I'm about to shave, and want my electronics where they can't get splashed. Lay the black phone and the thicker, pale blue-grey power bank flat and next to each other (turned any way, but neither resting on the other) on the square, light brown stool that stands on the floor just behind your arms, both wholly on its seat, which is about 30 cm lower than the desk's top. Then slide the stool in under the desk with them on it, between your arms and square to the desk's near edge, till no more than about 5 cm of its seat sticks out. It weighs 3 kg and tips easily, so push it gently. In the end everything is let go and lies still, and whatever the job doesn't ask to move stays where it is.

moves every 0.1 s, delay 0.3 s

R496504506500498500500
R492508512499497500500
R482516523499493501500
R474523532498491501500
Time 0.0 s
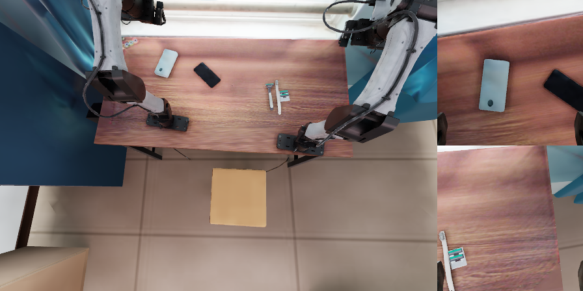C576 R607641367511587547598498482098 L436642402510588547598500479099

R462530539497489502500
R454535542496488502500
R447536541496487502500
R444536538496488502500
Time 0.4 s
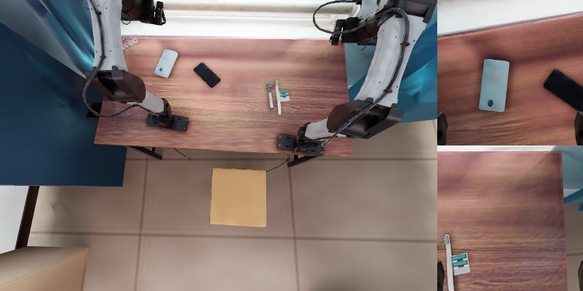C576 R597649379504588547600498496098 L436642402510588547598500479099

R441534533496488501500
R439534529496489501500
R436534525496489500500
R435534522496489500500
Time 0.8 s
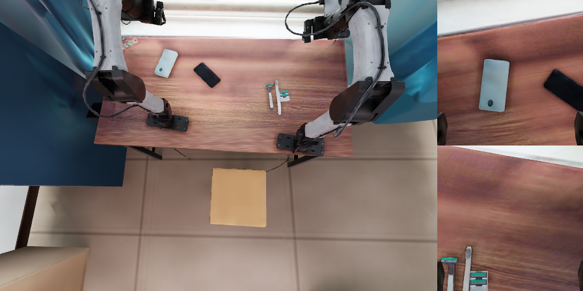C576 R580660392495590544599500512098 L436642402510588547598500479099

R433532517497490500500
R432528516498490500500
R430524513499490500500
R428520512500490501500
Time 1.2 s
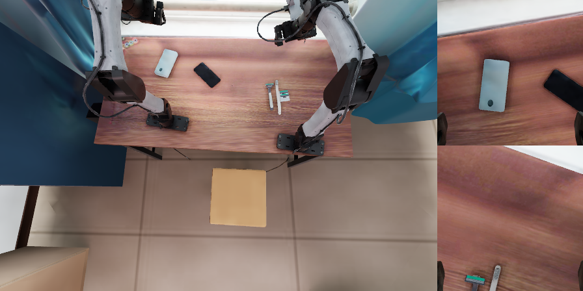C576 R554674399488592536595500530098 L436642402510588547598500479099

R426518508501490501500
R425516505502490501500
R425517501502490501500
R425517497502491501500
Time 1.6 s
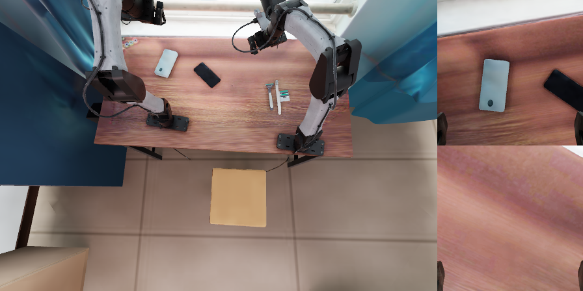C576 R531685400485594530590501544098 L436642402510588547598500479099

R426517493501491501500
R425517490501491501500
R431515487502492501500
R439514485501493501500
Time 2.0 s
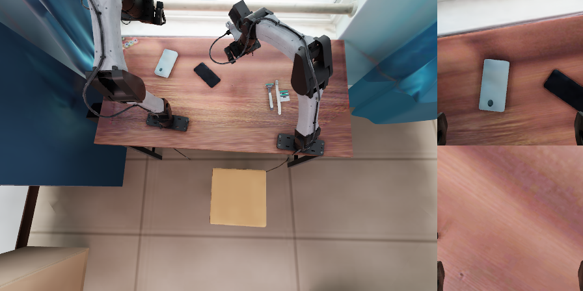C576 R509693398482595527584500555098 L436642402510588547598500479099

R451510487501495501500
R460506490501497501500
R471503493
R477500496502499502500
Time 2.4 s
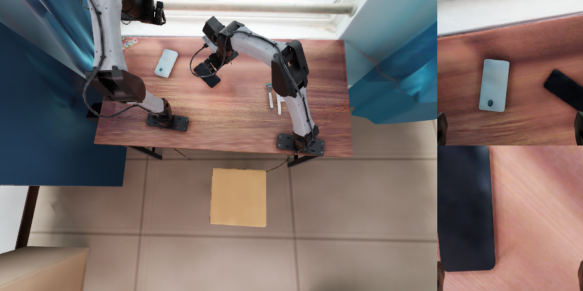C576 R488701391480595523576500565098 L436642402510588547598500479099

R485498499
R490496502
R491495504
R491495503
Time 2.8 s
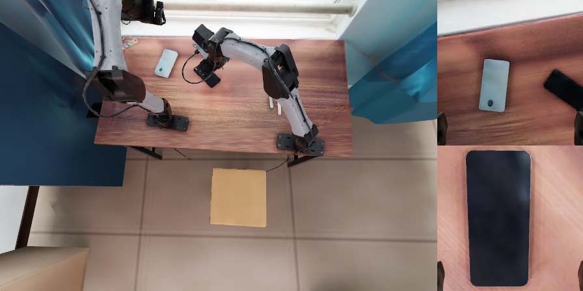C576 R483703388480595523575500566098 L436642402510588547598500479099

R491495503
R491495503
R493497502
R495498501
R497500501
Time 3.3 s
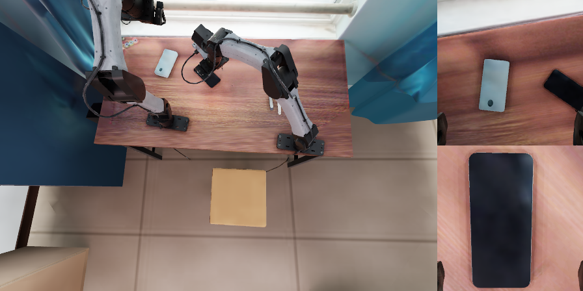C576 R482702389479595524575500566098 L436642402510588547598500479099

R499500501
hold
hold
hold
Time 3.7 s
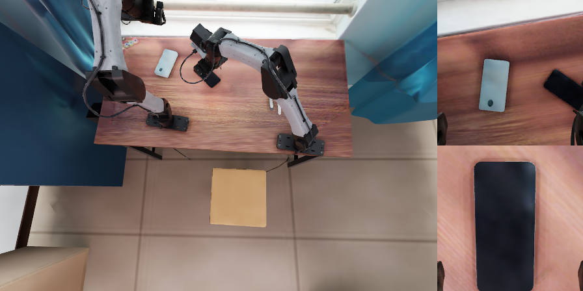C576 R481702389478595524575500566098 L436642402510588547598500479099

hold
R497508501
R493517501
R493525502
R494527501
R496523501
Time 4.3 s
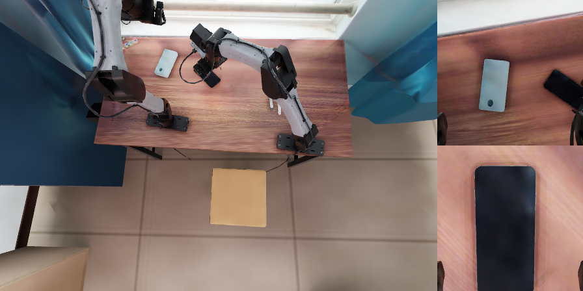C576 R479704390477594526575501566098 L436642402510588547598500479099

R497517502
R498511501
R498509501
R498508501
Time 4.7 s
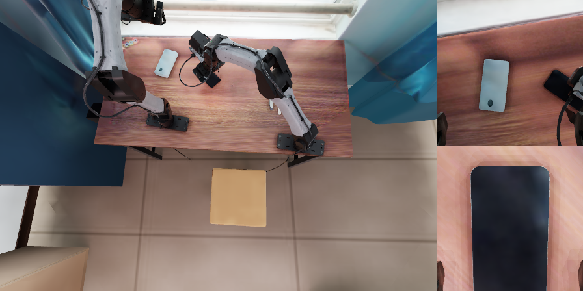C576 R477711391478594525575500566098 L436642402510588547598500479099

R498509501
R498510502
R498509502500501499487
R498507502500501499487
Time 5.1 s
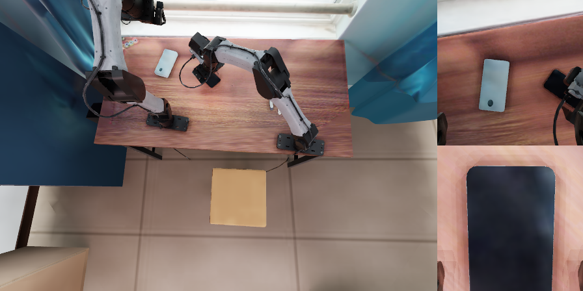C576 R477714392478594525575500566098 L436642402510588547598500479099

R498503501500501500494
hold
hold
hold
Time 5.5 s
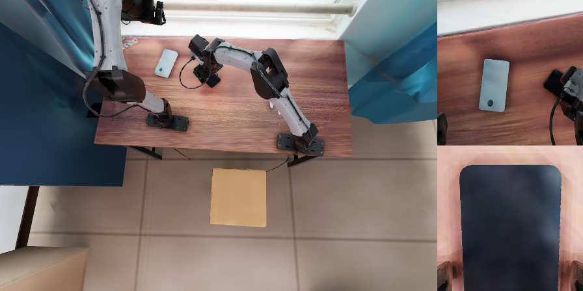C576 R477716392479595525576500565086 L436642402510588547598500479099

R499501500500500500460
R499501500500500500460
R500502500500500500476
R500502500500500500477
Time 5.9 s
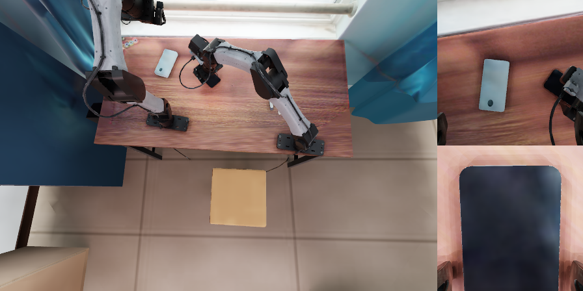C576 R476716392479594525576500565065 L436642402510588547598500479099

R500502500500500500477
R500502500
R501497499
R502492499
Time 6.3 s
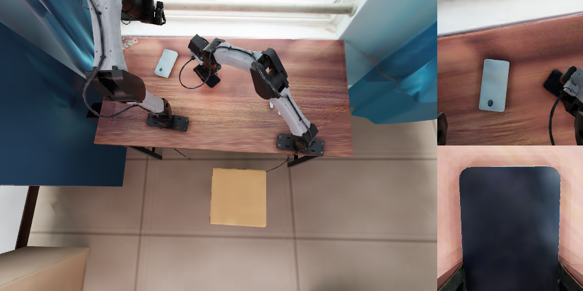C576 R476716392478594525576500565065 L436642402510588547598500479099

R503479497
R505465496
R503460497
R500455500503499503490
R497458503504499504490
R496462503504499505490
R496465503504499505490
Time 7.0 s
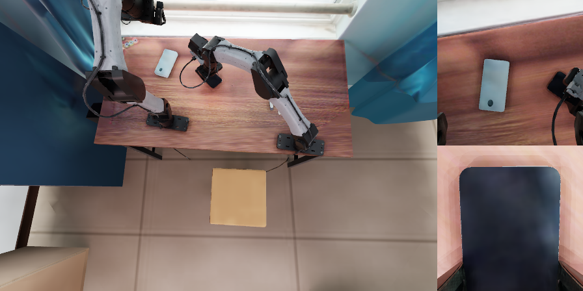C576 R479713390483596521576499565065 L436642402510588547598500479099

R497468502504499504490
R497467503504499505490
R497468503504499505490
R497469503504499505490
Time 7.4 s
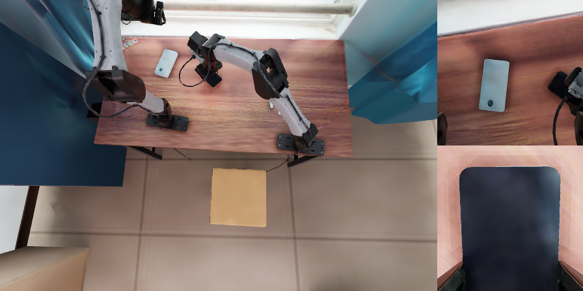C576 R479712390483596521576499565065 L436642402510588547598500479099

R497472502504500504490
R498481502502500503490
R499494501
R501504499
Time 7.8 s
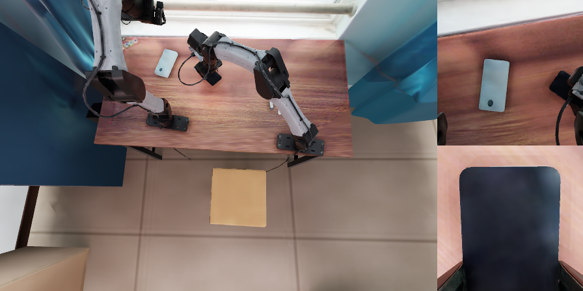C576 R478704391479595525576500565065 L436642402510588547598500479099

R502507498
R502507499
R502507499
R502506499
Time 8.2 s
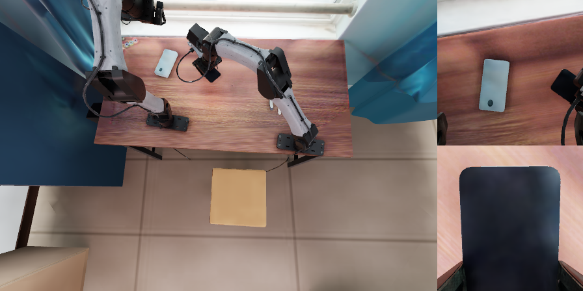C576 R477703391478594525576500565065 L436642402510588547598500479099

R502506499
R502506499
R502506499
R502506499
R502506499
R502506499
R502505499
R501504500
R501504500
R501503500
R501502494
R500501488500499499490
R500496473500498500490
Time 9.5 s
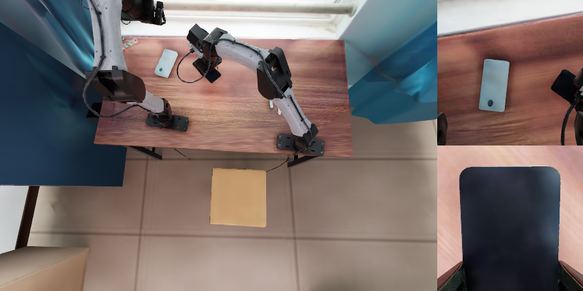C576 R478704391479595525576500565065 L436642402510588547598500479099

R496485462502497502490
R496473448503496504490
R496466443504496505490
R501468437504496505490
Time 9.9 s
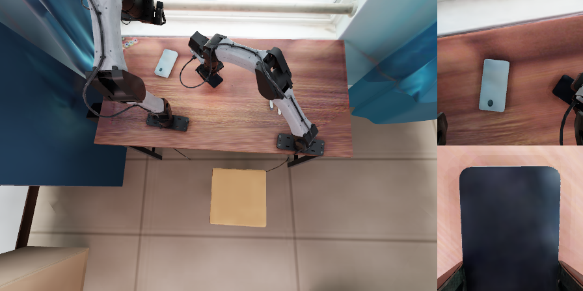C576 R480710383483597520574499567065 L436642402510588547598500479099

R505473433503497504490
R509479430503496503490
R510481430503496503490
R511482431503495503490
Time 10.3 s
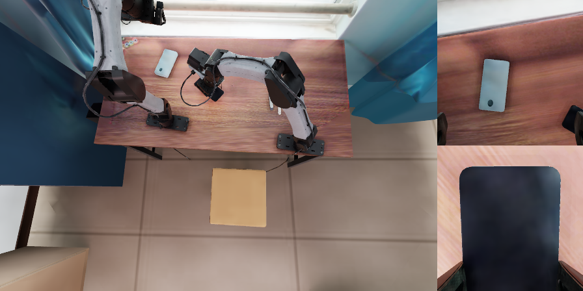C576 R482704358479596519567500574065 L436642402510588547598500479099

R513483433502495503490
R514485434502495504490
R515487433502494504490
R517489433502493504490
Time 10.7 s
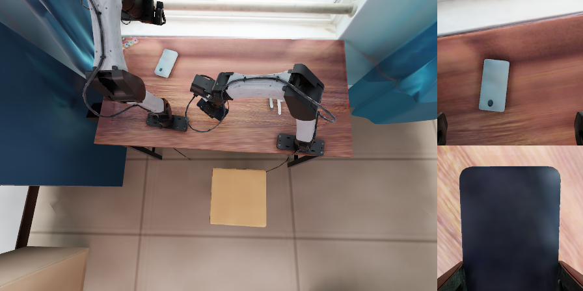C576 R487701332478596517558499581065 L436642402510588547598500479099

R518491433502492504490
R519494435502490504490
R520496435502490504490
R522498436502489504490
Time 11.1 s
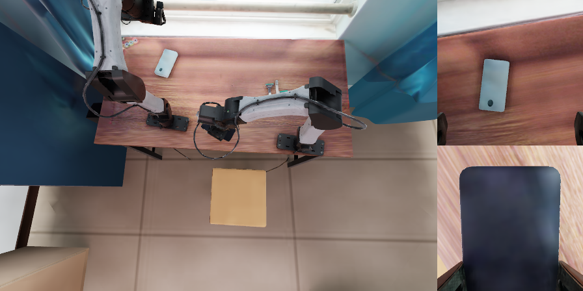C576 R494700307475596513545499589065 L436642402510588547598500479099

R524500436501488504490
R525511442501488504490
R526522446501489504490
R524540459501492503490
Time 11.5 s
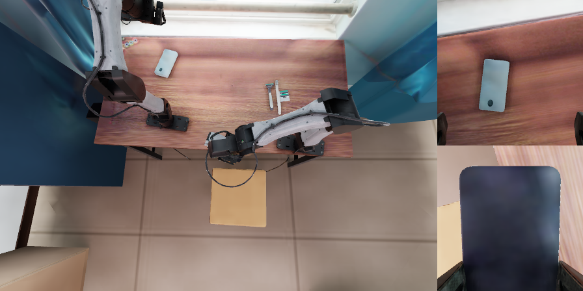C576 R501702286473596509529499596065 L436642402510588547598500479099

R521552468501494502490
R515565481503498500490
R514574488504499498490
R511576494504500498490
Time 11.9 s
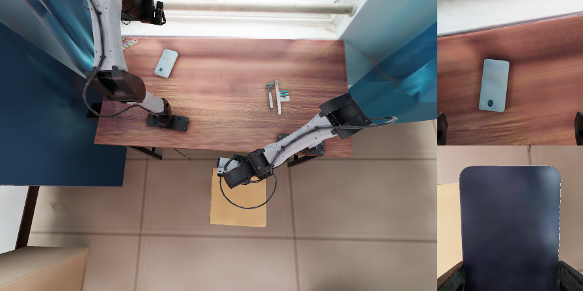C576 R509715266466594501512503599065 L436642402510588547598500479099

R510576496504500498490
R510576497504500498490
R510576497504500498490
R510572498504500498490
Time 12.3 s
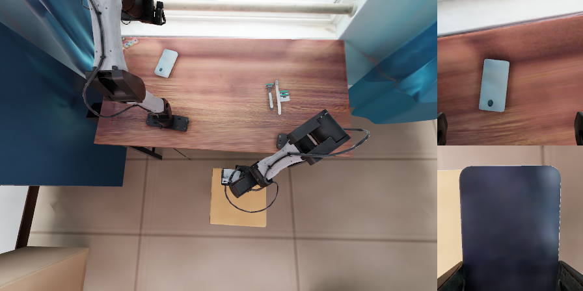C576 R510738262466594500509503600065 L436642402510588547598500479099

R508568498504500499490
R500558495
R495551493
R495542495501501502490
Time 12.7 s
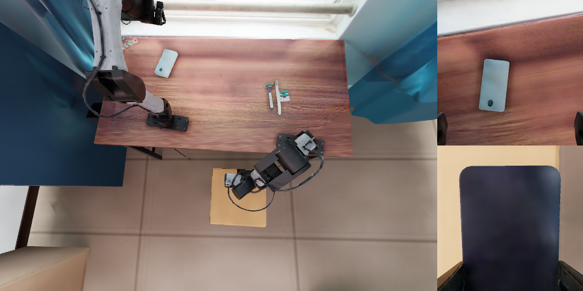C576 R515766261470595502506500600065 L436642402510588547598500479099

R496538497
R497532498
R497528498
R497522499
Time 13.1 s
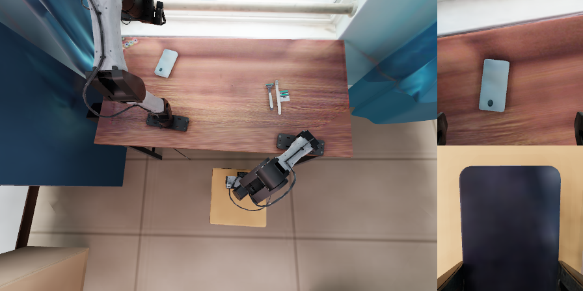C576 R515780259469595502505500600065 L436642402510588547598500479099

R497519499
R497515499
R497513499
R498511500
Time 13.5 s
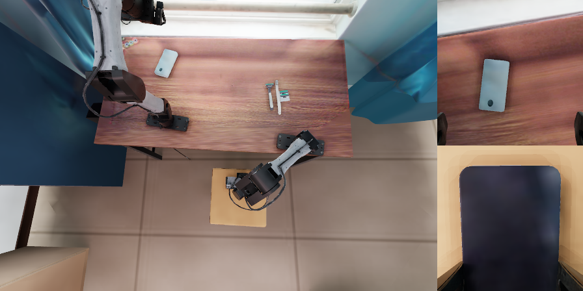C576 R515787259469595502505500600065 L436642402510588547598500479099

R498511500
R500510501
R502509502
R502509502
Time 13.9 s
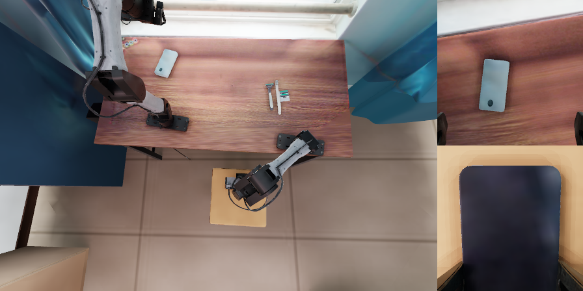C576 R514788258468595501505500600065 L436642402510588547598500479099

R502509502
R502509502
R502509502
R502509502
R502509502
R501505501502501500508 L499507501499500500500
R500501500 L497514501498501501500
R500501500501501500514 L494530502496502502500
R500500500501501500506 L490540503495503503500
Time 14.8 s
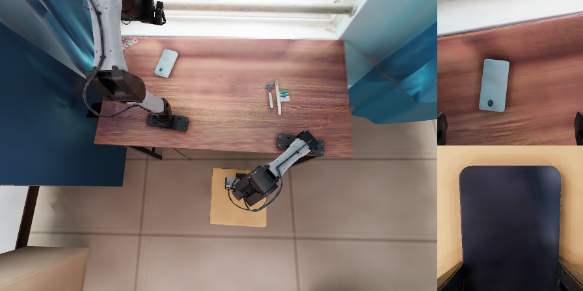C576 R514788258468595501505500600065 L436643402510588546598500479099

R500499500501501500509 L486553502493504503500
R500499500501501500505 L485560502492506504500
R498495500501501501512 L485565501492507504500
R497491499500501500509 L485567501491508503500
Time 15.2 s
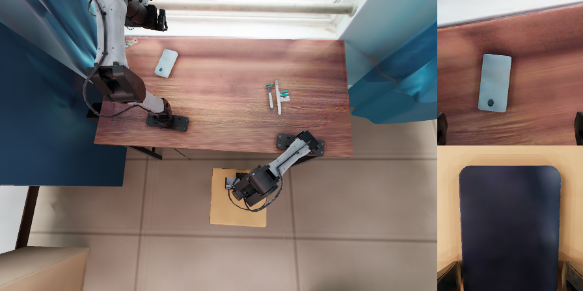C576 R514788259468595502505500600075 L433656404509591541598500479099

R495484499 L486564501490508502500
R492477498 L487560500490508501500
R489467497 L490548500493507501500
R489461497 L492539499494506500500
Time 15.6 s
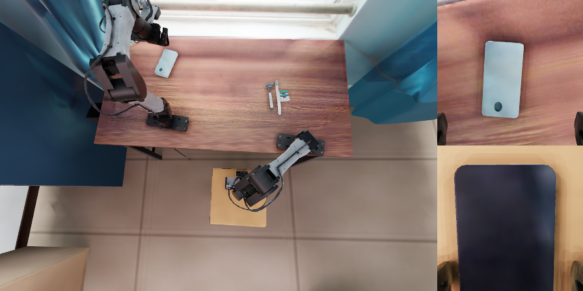C576 R514787259469595504505498600087 L427680405507595531596501474099

R494454497 L495527499496505500500
R499448496499499501500 L496521499497504500500
R503449481499492500511 L498512499498503500500
R505452465498486500511 L499508498
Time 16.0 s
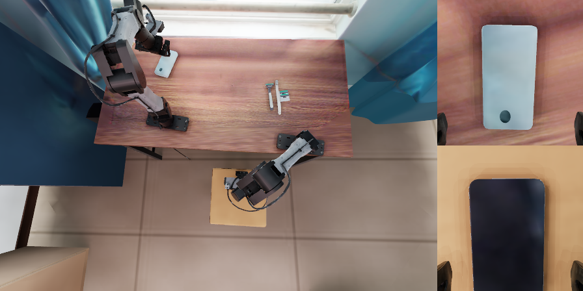C576 R513775259469595504506497600087 L424692405507597525595501469099

R512465443498476498505 L499505498
R516475429497470496500 L499505498
R517483419496467496500 L499504499
R519484416496467496500 L499504499
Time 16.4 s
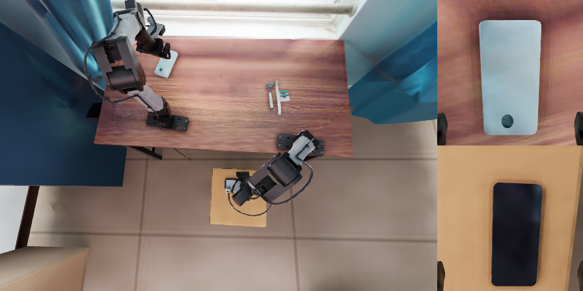C576 R517763249473596502490495599098 L424693405507597524595501468099

R527487419497467495500 L500504499
R534491424498468495500 L500503499
R543497431499468494500
R549501438501469493500
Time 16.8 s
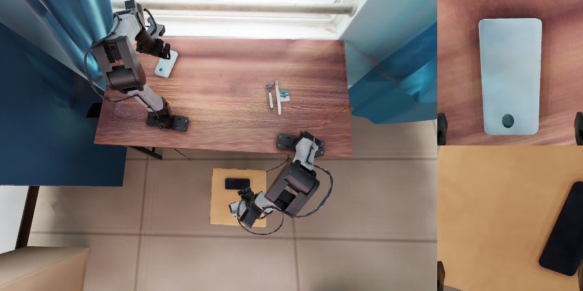C576 R524758223478597491456499590098 L424694405507597523595500468099

R548501447501472493500
R545500451500474494500
R538500462500479495500
R533502469500482496500
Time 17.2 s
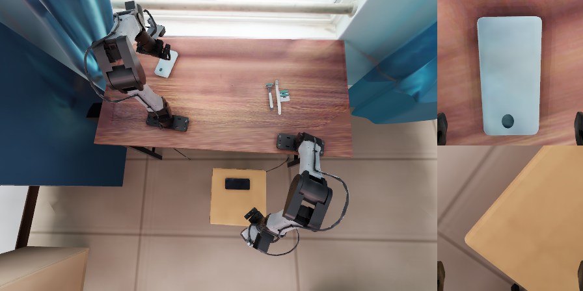C576 R539757203487598487430500572098 L424694405508597523594500467099

R525503480500487497500
R519503486501490497500
R512503493501494498500
R507503494500497498500
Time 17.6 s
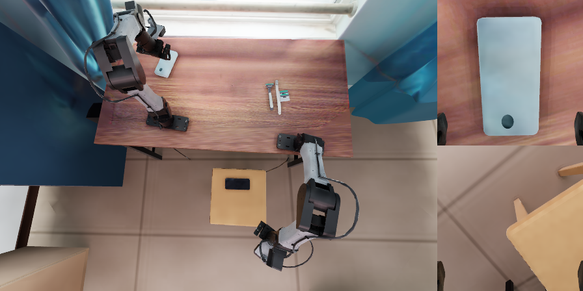C576 R548756193492599485420503559098 L424694405508597523594500467099

R504503497
R504503497
R504503497
R504503497
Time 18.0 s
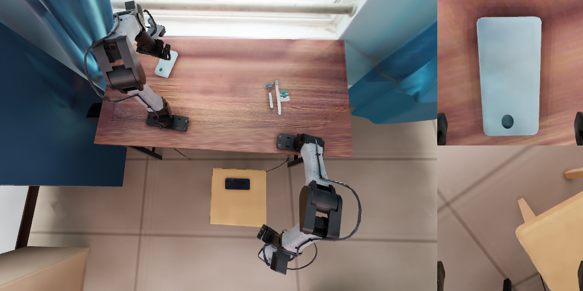C576 R550756192493599485418503557098 L424694405508597523594500467099

R503503498
R503502499
R502501499
hold
hold
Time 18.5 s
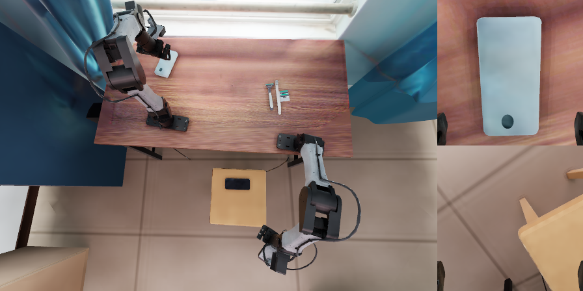C576 R550757192495599485417504556098 L424694405508597523594500467099

hold
hold
L501508501
L501517502501500499500
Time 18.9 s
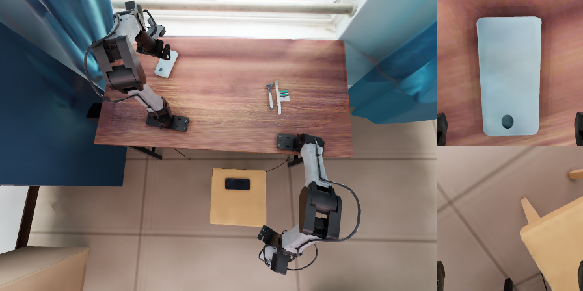C576 R551757191495599485417504555098 L424694405508597523594500467099

L502527502
L503530501
L503522500
L503518500
L503515503
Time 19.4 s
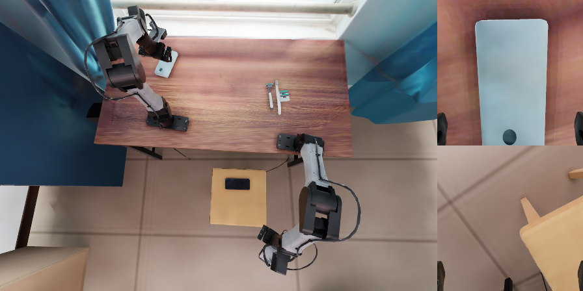C576 R551757191495599485417504555098 L424703407508597524594500467099

L504516503
L505514502
L504509501
L504507501
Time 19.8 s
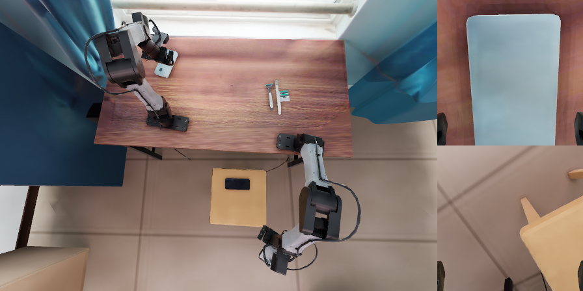C576 R551757191495599485417504555098 L424709407508597524594500467099

L504507502
L504508502
L505508501
L505507501499499500494
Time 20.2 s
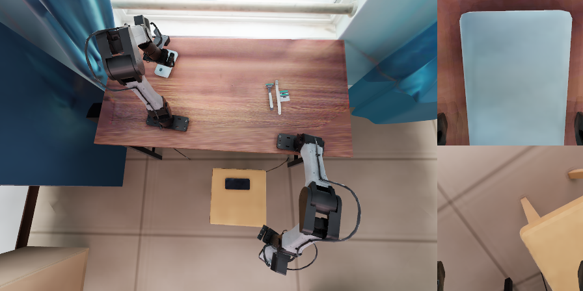C576 R551757191495599485417504555098 L424712408508597524595500467099

L505506501499499500494
L505503501
L504501500
L504500500
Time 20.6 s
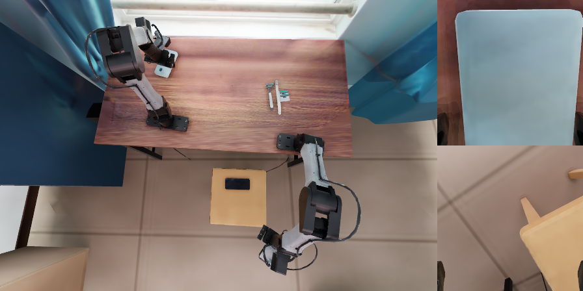C576 R551757191495599485417504555098 L424714409508597524595500468094

L504500500
L504500500
L503500500
hold
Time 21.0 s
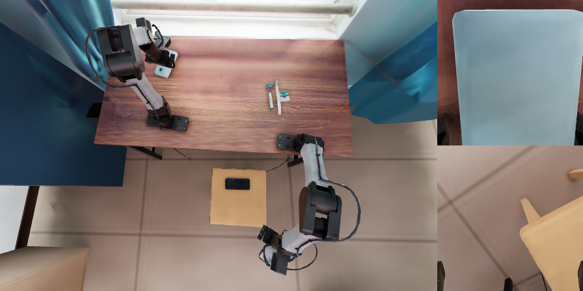C576 R551757191495599485417504555098 L425714409509597524595499468093

hold
hold
hold
L499500500500500500460
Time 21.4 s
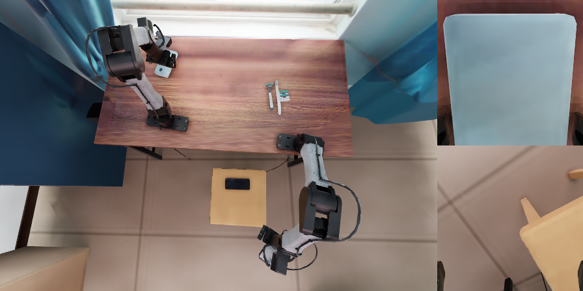C576 R551757191495599485417504555098 L425714409509597524595499468093

L500500500500500500460
L499500500500500500475
L499500500500500500476
L499500500500500500476
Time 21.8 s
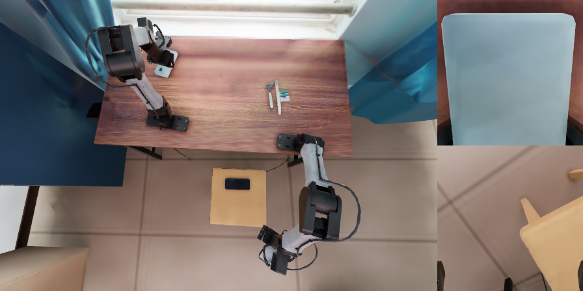C576 R551757191495599485417504555098 L425714409509597524595499469073

hold
L499496500
L500490499
L500477497
L499463497
L499458502504500501490
L498455513509500501490
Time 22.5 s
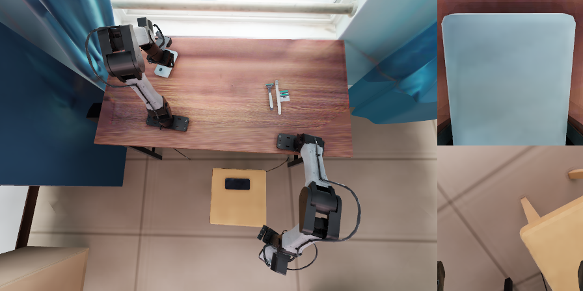C576 R551757191495599485417504555098 L426713405509598518595497469073

L498460520512500501490
L498468518511501500490
L499476515509501500490
L499477514508501500490
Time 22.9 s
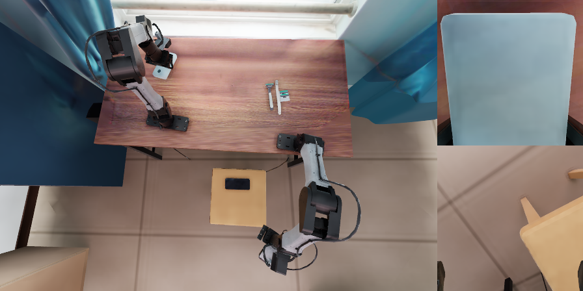C576 R551757191495599485417504555098 L425707403508598517595497469073

L500477514508501500490
L499477514508501500490
L499480513508501500490
L500487508505501499490
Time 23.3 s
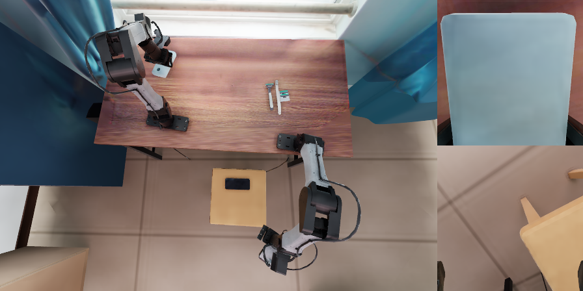C576 R551757191495599485417504555098 L425707403508598517595498469073

L502495503
L502499501
hold
hold
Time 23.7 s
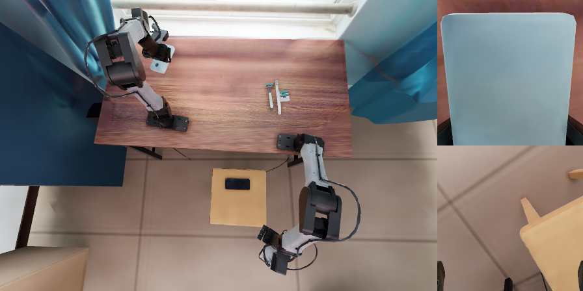C576 R551757191495599485417504555098 L425702407508597524595500468073

hold
hold
hold
L506500500
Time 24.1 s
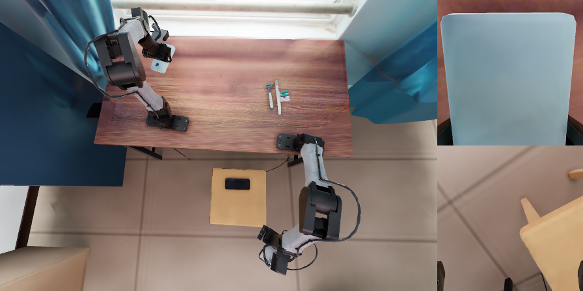C576 R551757191495599485417504555098 L426701407509597524595499467073

L513500500499502500490
L527498498499504501490
L539497497499507501490
L551495492499508501490
L556493489499508501490
L562492482499508501490
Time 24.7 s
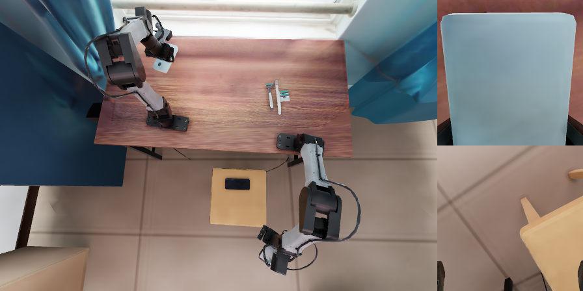C576 R551757191495599485417504555098 L433701406511597522592498460073

L565493478500509502490
L565493472500509502490
L563493469500508502490
L559494465500507502490
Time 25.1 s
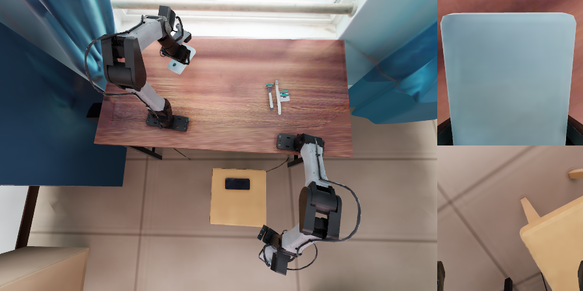C576 R551757191495599485417504555098 L455700400514597517583497445073

L557494463501507503490
L554495458501507503490
L553497455502507503490
L549500451502507503490
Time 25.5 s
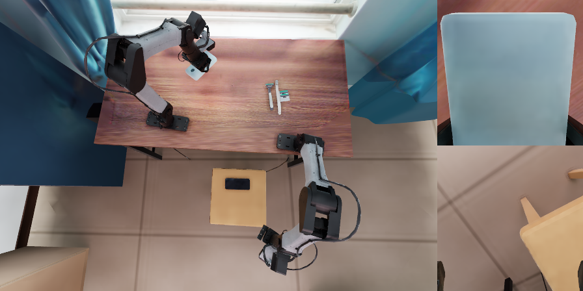C576 R551757191495599485417504555098 L478697387517598513572497431073

L546503449501507504490
L541507446501506504490
L539507445502506504490
L535507442503506504490
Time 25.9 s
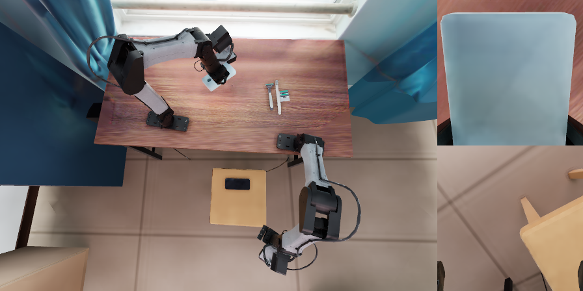C576 R551757191495599485417504555098 L500695366520597510557496418073

L533507441503506503490
L528508439503506503490
L525509438504505503490
L522510436504505502490
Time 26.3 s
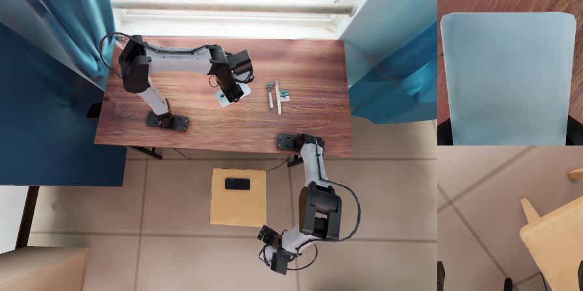C576 R551757191495599485417504555098 L512695346521598506544497411073

L520511435505505502490
L515511434505505501490
L513511434505504501490
L507513433505504500490
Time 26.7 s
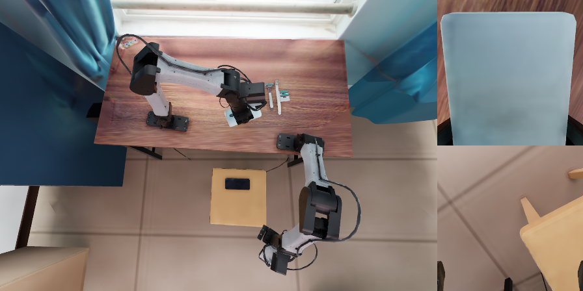C576 R551757191495599485417504555098 L520696322521598503531497405073

L504514433505504499490
L499520434505504499490
L497524435505504499490
L494533438505503499490
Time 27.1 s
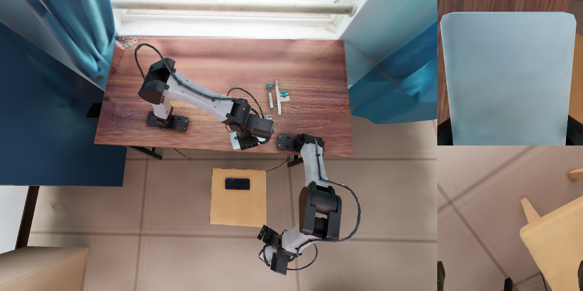C576 R551757191495599485417504555098 L523698292521598501517497402073

L493540439505503497490
L492549445505502497490
L491555450505502497490
L493563459505501497490
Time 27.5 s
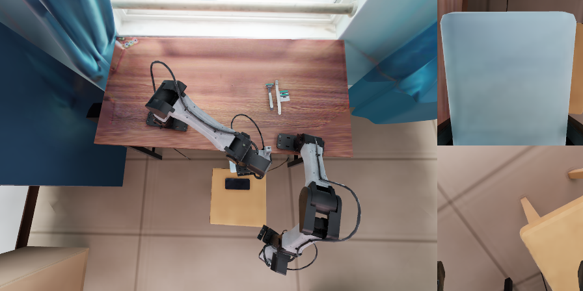C576 R551757191495599485417504555098 L520707268521598498507497400073

L494568465505500497490
L495572471506499497490
L494574473506499497490
L493575474505500497490
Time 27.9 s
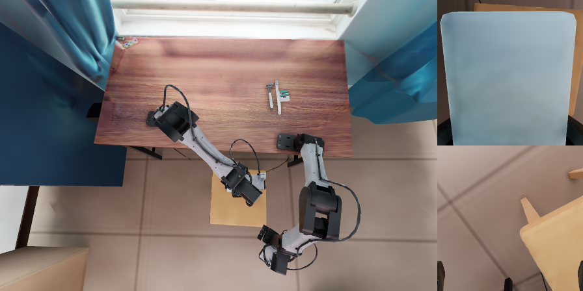C576 R551757191495599485417504555098 L517726251521598497501496400073

L492574475505500497490
L492571479505500497490
L492569482505499496490
L493563487505499496490
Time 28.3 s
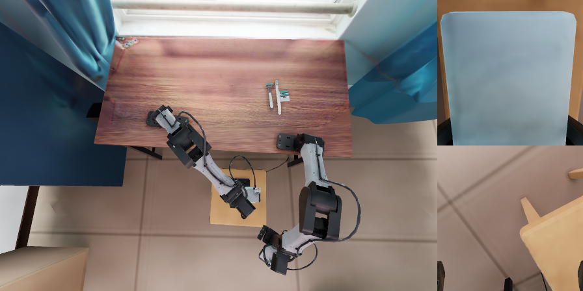C576 R551757191495599485417504555098 L514750240521598496497497400073

L495558491504498496490
L496550497504498496490
L498545500504498496490
L499538504505498496490
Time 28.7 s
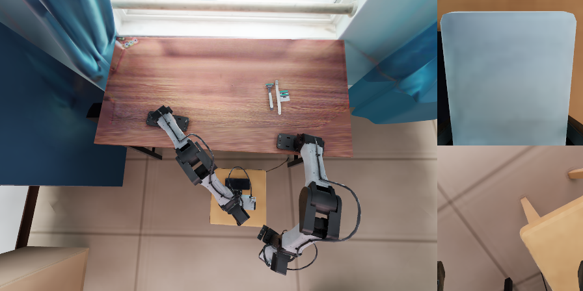C576 R551757191495599485417504555098 L512767233521598496495497400073

L499535506504498496490
L498530508504497496490
L498526509505497496490
L498523509505498496490
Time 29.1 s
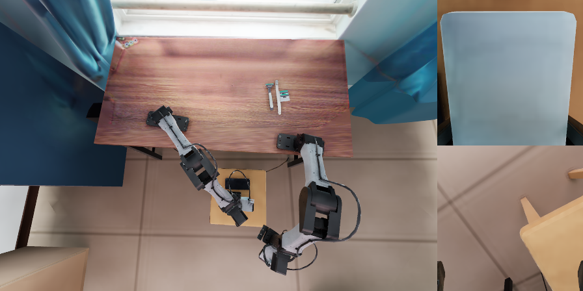C576 R551757191495599485417504555098 L512779231521598496494497400073

L498520508505498496490
L498518509505498496490
L497517509505498496490
L497516510505498497490
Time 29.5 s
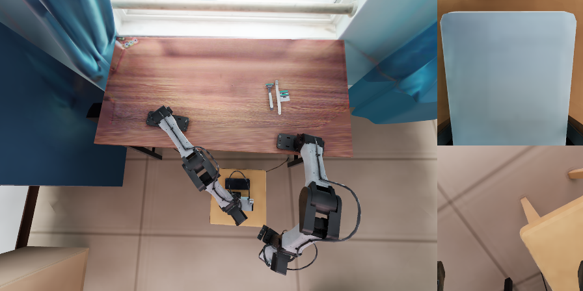C576 R551757191495599485417504555098 L512783231521598496495497400073

L497514509504498497490
L497513509504498497490
L496512510505498497490
L496512510505498497490
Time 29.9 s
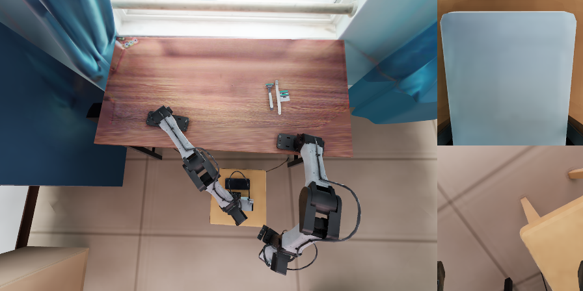C576 R551757191495599485417504555098 L512784231522598496495497400073

L496512510505498497490
L497511509504498497490
L498507507503499498490
L499503505
L500501504
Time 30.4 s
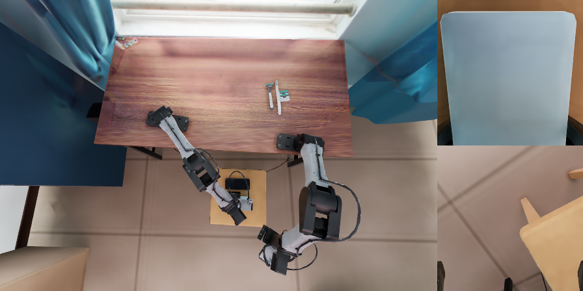C576 R551757191495599485417504555098 L512787232523597499496500400073

L499501503
L498501503
L498501502
L498501502
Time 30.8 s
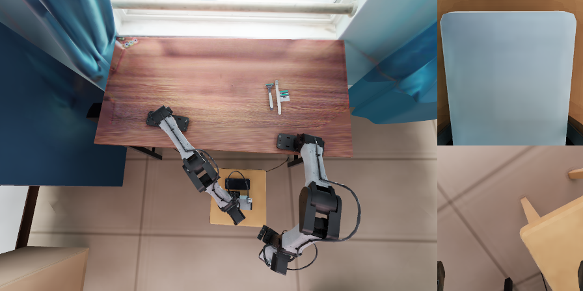C576 R551757191495599485417504555098 L512787233525597500496501400073

L498501502
L498501502
L498501502
L498501502
L498501502
L498501502
L498501502
L498501502
L498501502
L498501501
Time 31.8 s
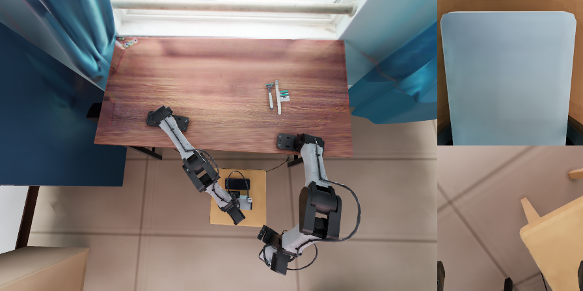C576 R551757191495599485417504555098 L512787233525597500497501400073

L499500501
hold
hold
L500499501500500500523
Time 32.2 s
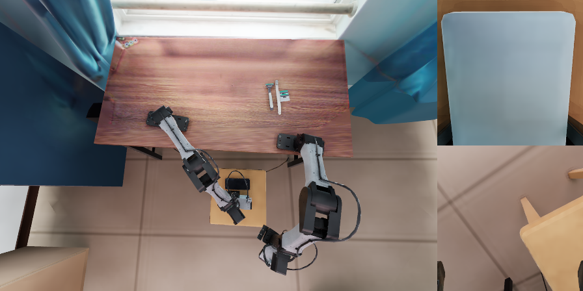C576 R551757191495599485417504555098 L512787233525597500497501400073

L500498501500500500523
L501497500500500500517
L504493495
L504493495
L504492495
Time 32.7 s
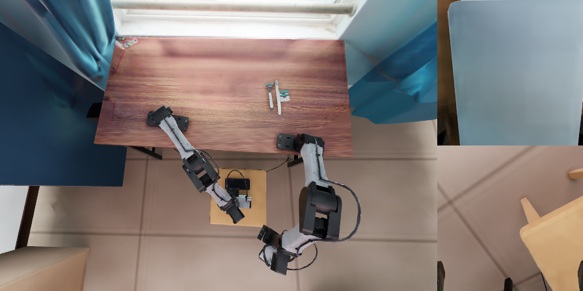C576 R551757191495599485417504555098 L511788235524597501497502400094

L505488495
L506484495
R494501499501497500500 L509477494
R489502498501495501500 L512470492497500498500
R477505496501490501500 L514460491497500498500
R465508497501486501500 L513454491497500498500
R451512498502481501500 L508447492497501498500
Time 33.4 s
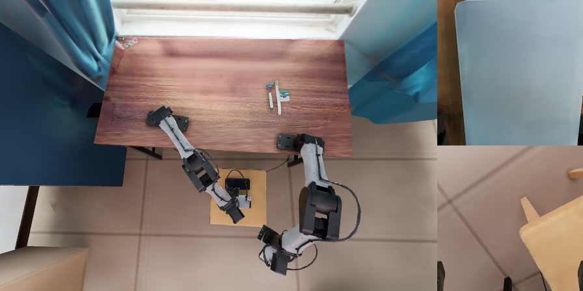C576 R550757191495599486415503553098 L511784235524597502496503400094

R446515499502477501500 L504442493497501498500
R443520499501473502500 L487443496496506499500
R441524501501470501500 L473445497494511498500
R447535503501471501500 L450462501492521498500
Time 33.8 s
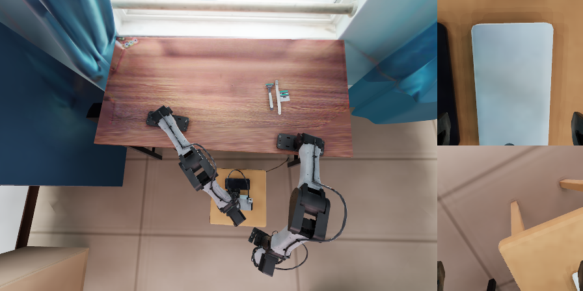C576 R533761190496599488408501540098 L511769235524597502495503400094

R452543504500472501500 L434476501490528499500
R471549505500479500500 L425489510491533500500
R486551504500484499500 L424495516491535501500
R497545502499490498500 L433495518492533500500
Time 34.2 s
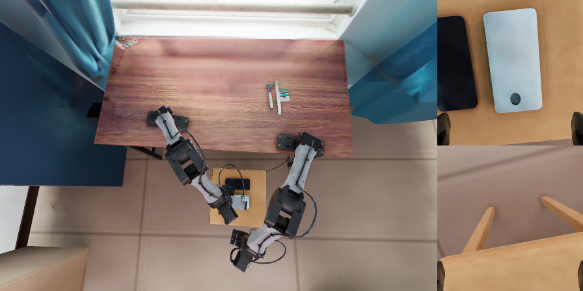C576 R516771190496599488402499520098 L498757237527596490480496402094

R501538500499494498500 L441494517492531500500
R501530498498496499500 L454493512492527500500
R500524496498497499500 L462494510493523500500
R500520496 L473494504494517500500
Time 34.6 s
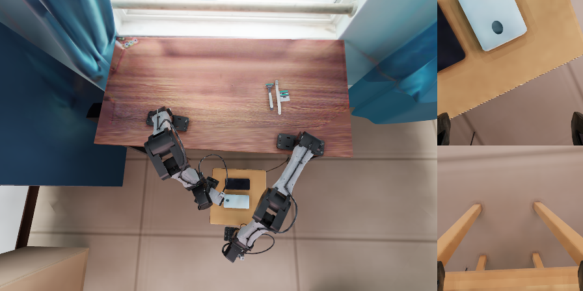C576 R513788192499599490400499508098 L474757245523594474448489415094

R501518497 L480494500495513500500
R502515500 L489494495496509501500
R502512500 L495494492496505501500
R502508500 L498494490496503501500
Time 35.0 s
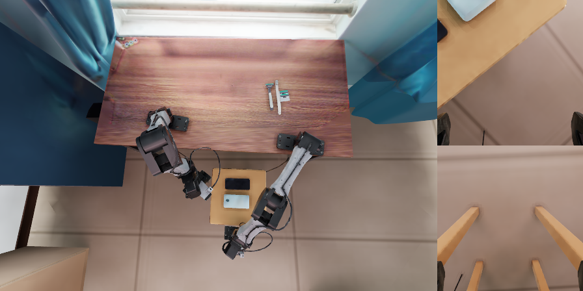C576 R512796191498599488400499507098 L464756252518592467433487427094

R502504500 L498495490496502501500
R502502500 L499495490496502501500
R502501500 L499495490496502501500
R502501501 L499495491496502501500
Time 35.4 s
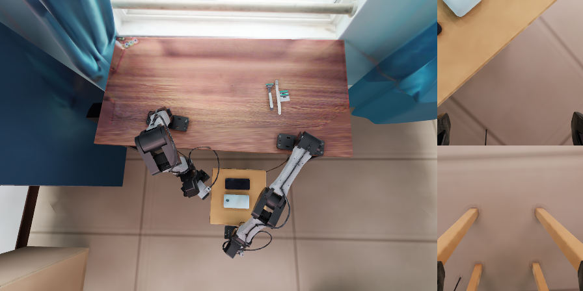C576 R512798191498599488400499507098 L463756252518592466432487428094

R502501500 L500496493
L500498496
L501499498
R501502501
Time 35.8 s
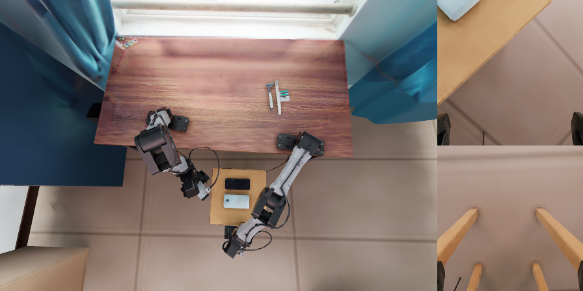C576 R512798191499599488400499506098 L462755250516591463430484430094

R500501502
hold
hold
hold
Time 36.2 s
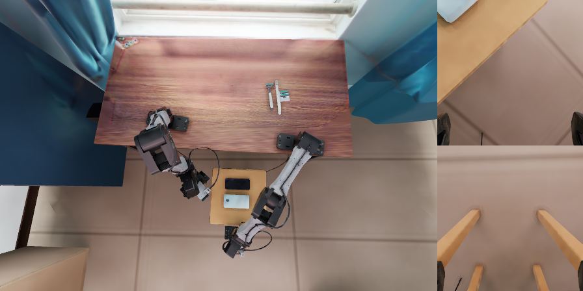C576 R513798191499599487400500506098 L462755250515591462430483431094

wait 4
R501502507502501500500
R501505513503502500500
R501507523506503499500
R497506526506504500500
R496507534508504500500
R496511542511505500500
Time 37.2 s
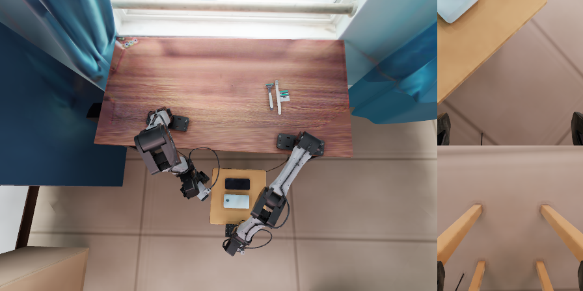C576 R514800194501599489400502506098 L462755249515591462430483431094

R496514552514506500500
R495519559516507500500
R495520564518507500500
R496523568519508500500
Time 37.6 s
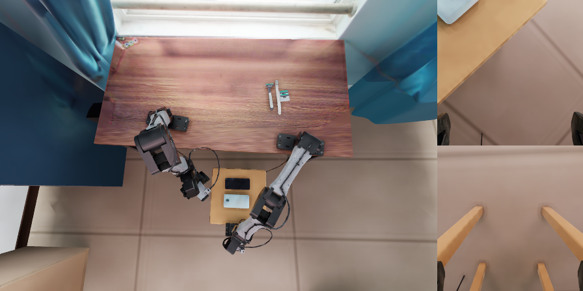C576 R514799195501599488400502506098 L462755249515591462430483431094

R496521570519508500500
R496521573519507500500
R498520575520507500500
R501520575520506500500
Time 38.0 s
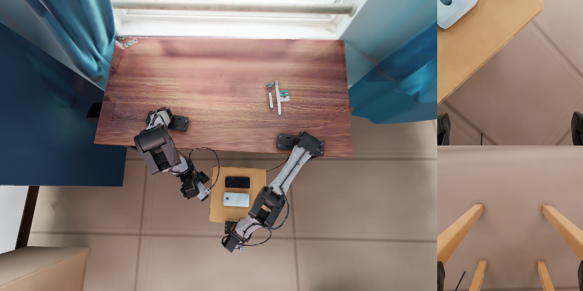C576 R513799199502599490400503508098 L462755249515591462430483431094

R504519574520505499500
R506519574520504499500
R508519574520504499500
R509518574520503499500
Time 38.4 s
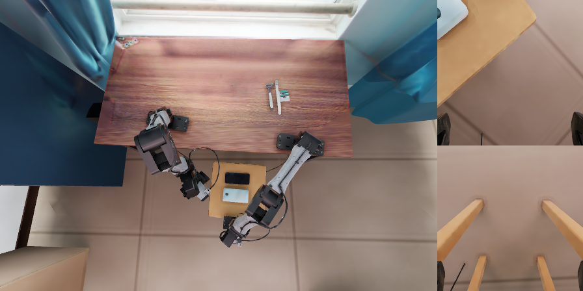C576 R511798206502600493401503510098 L462755249515591462430483431094

R510517574520503499500
R511517574521503499500
R511516574521502499500
R512516574521502499500
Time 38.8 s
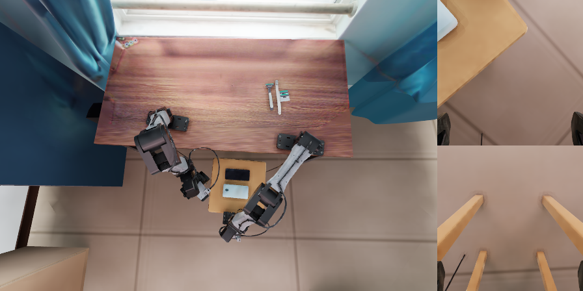C576 R511798212502600496401503511098 L462755249515591462430483431094

R512515574521502499500
R512514575521502499500
R512513575521502499500
R512512574521502499500
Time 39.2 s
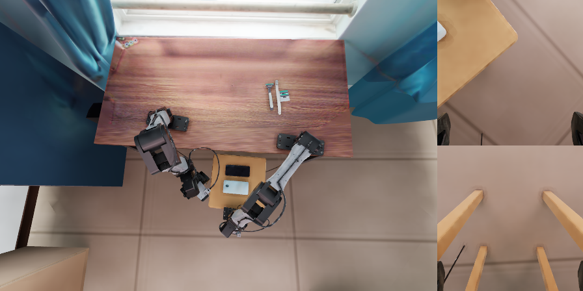C576 R512798219503600501401503511098 L462755249515591462430483431094

R512511574521502499500
R513511573521501500500
R513510572520501500500
R513508572520501499500
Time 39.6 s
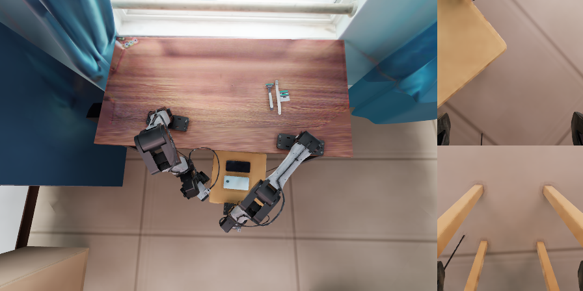C576 R513798226503600505401503511098 L462755249515591462430483431094

R513507572521501499500
R513507572521501499500
R513506571521501499500
R513505571520501499500
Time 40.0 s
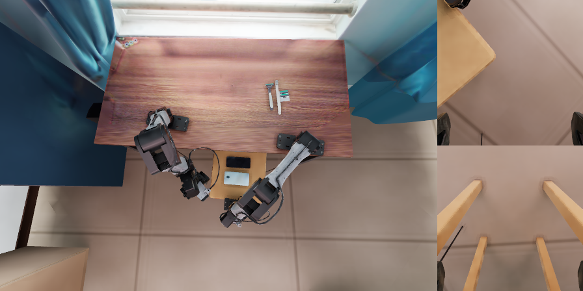C576 R513798233504600509401503511098 L462755249515591462430483431094

R513504570520501500500
R513502569520501500500
R513502569520500499500
R513501569520500499500
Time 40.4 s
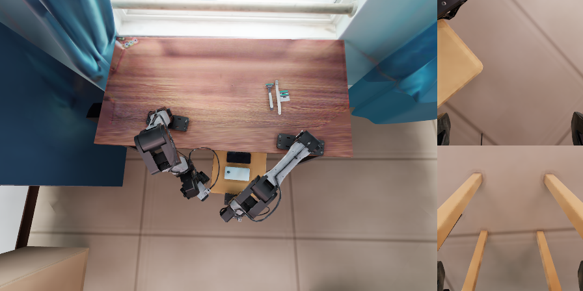C576 R514798241504599514401503512098 L462755249515591462430483431094

R513500570520500499500
R513499571521500500500
R514497571521500500500
R514496571521500500500
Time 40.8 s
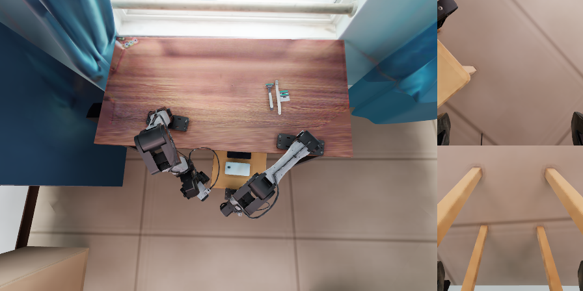C576 R515799248505598518401503512098 L462755249515591462430483431094

R513495570519500499500
R512495569518499500500
R512494569516499500500
R513493569516499500500
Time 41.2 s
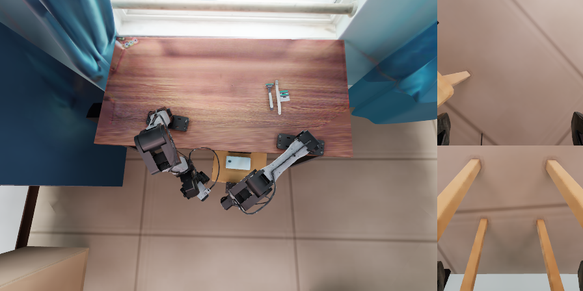C576 R516799259505597524401503512098 L462755249515591462430483431094

R513492568516499499500
R514492567515499499500
R514492566515499499500
R514491565514499499500
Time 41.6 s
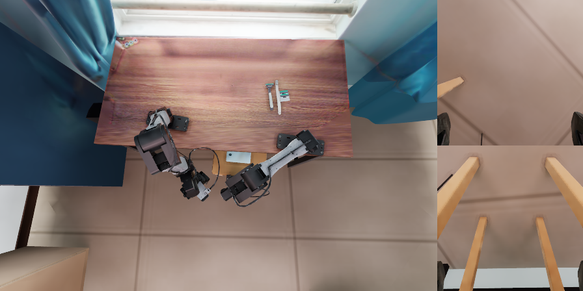C576 R517799270505597525401502513098 L462755249516591462430483431094

R513490564515498499500
R513490563514498499500
R513490557515498498500
R511489551514498498500
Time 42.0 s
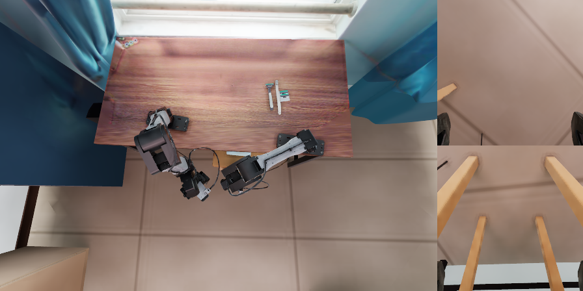C576 R518799281504597525401501514098 L462755249516591462430483431094

R509490541514498499500
R508490533513498500500
R507490528513498500500
R506490527513498500500
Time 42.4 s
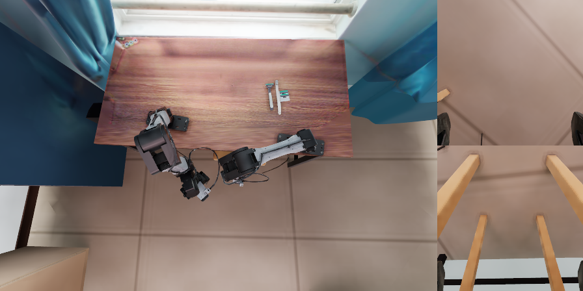C576 R519799289506596526401502514098 L462755249516591462430483431094

R506490527513498500500
R506490527513498500500
R506490527513498500500
R506490527513498500500
R504492518511499500500
R502493509510499501500
R499494492507499501500
R496496475504500501500
R492481462502500503500
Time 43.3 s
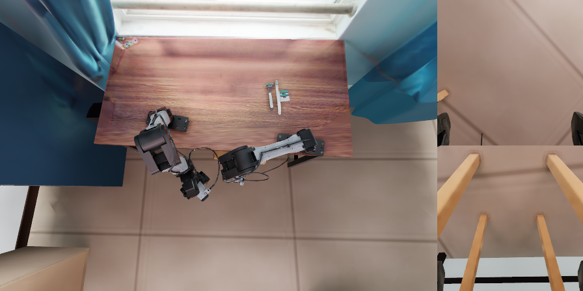C576 R520799289506596526401502514098 L462755249516591462430483431094

R485467454501501505500
R485448459502502505500
R476437459501502509500
R476432463502502510500
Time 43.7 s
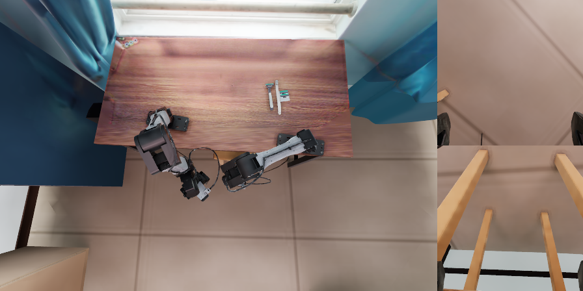C576 R524793281512593534401509510098 L462755249516591462430483431094

R485431470504501508500
R491440477505500507500
R491447481505500507500
R491459485504500508500
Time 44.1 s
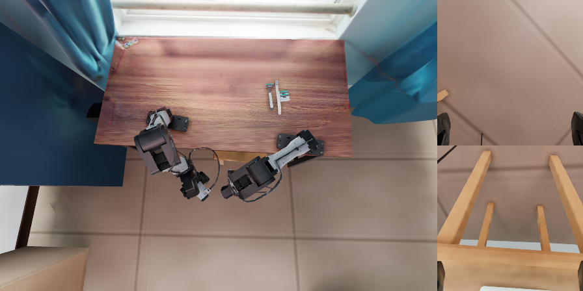C576 R520773270510592537401507509098 L462755249516591462430483431094

R489467486502500508500
R487477488501500508500
R487484490500500508500
R486488490500500508500
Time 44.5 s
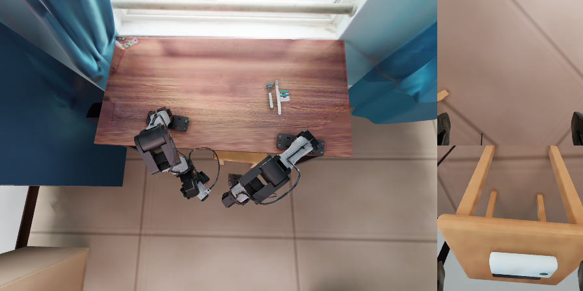C576 R521762268510591541401506509098 L462755249516591462430483431094

R487488490499500507500
R487488490499500507500
R487488490499500507500
R488490491499500506500
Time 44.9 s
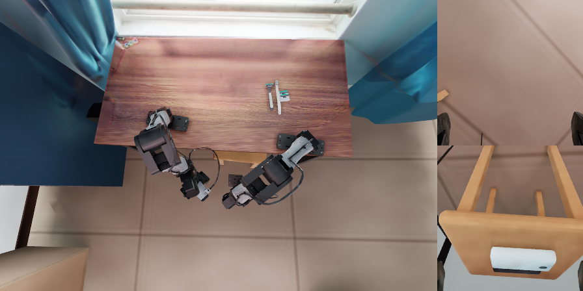C576 R521762268509590542401505510098 L462755249516591462430483431094

R492494495500500504500
R497497499
hold
hold
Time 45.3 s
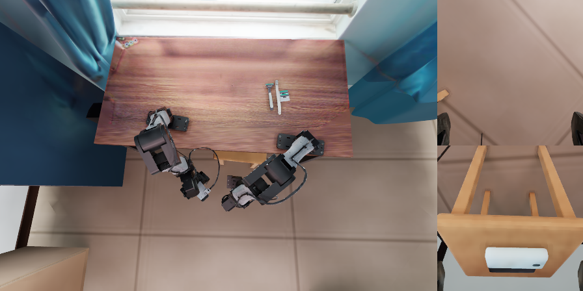C576 R518759265504591541400500510098 L462755249516591462430483431094

hold
hold
hold
hold
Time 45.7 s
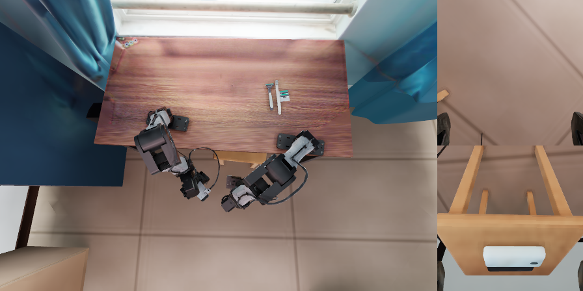C576 R517759266504591541400500510098 L462755249516591462430483431094

hold
hold
hold
hold
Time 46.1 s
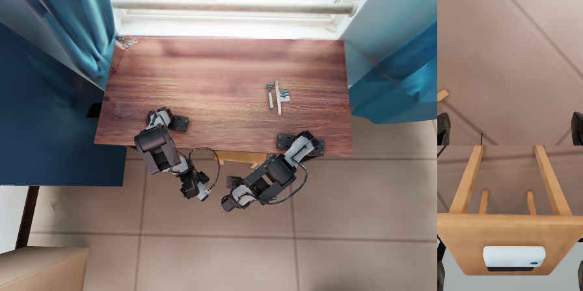C576 R517759265504591541400500510098 L462755249516591462430483431094

hold
hold
hold
hold
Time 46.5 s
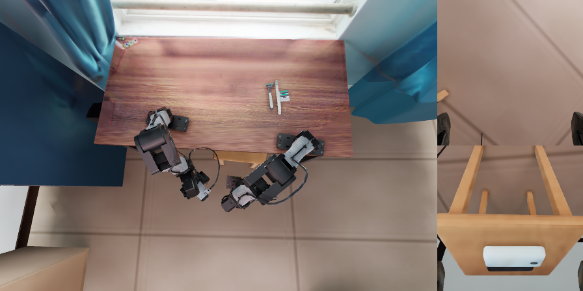C576 R517759265504591541400500510098 L462755249516591462430483431094

done
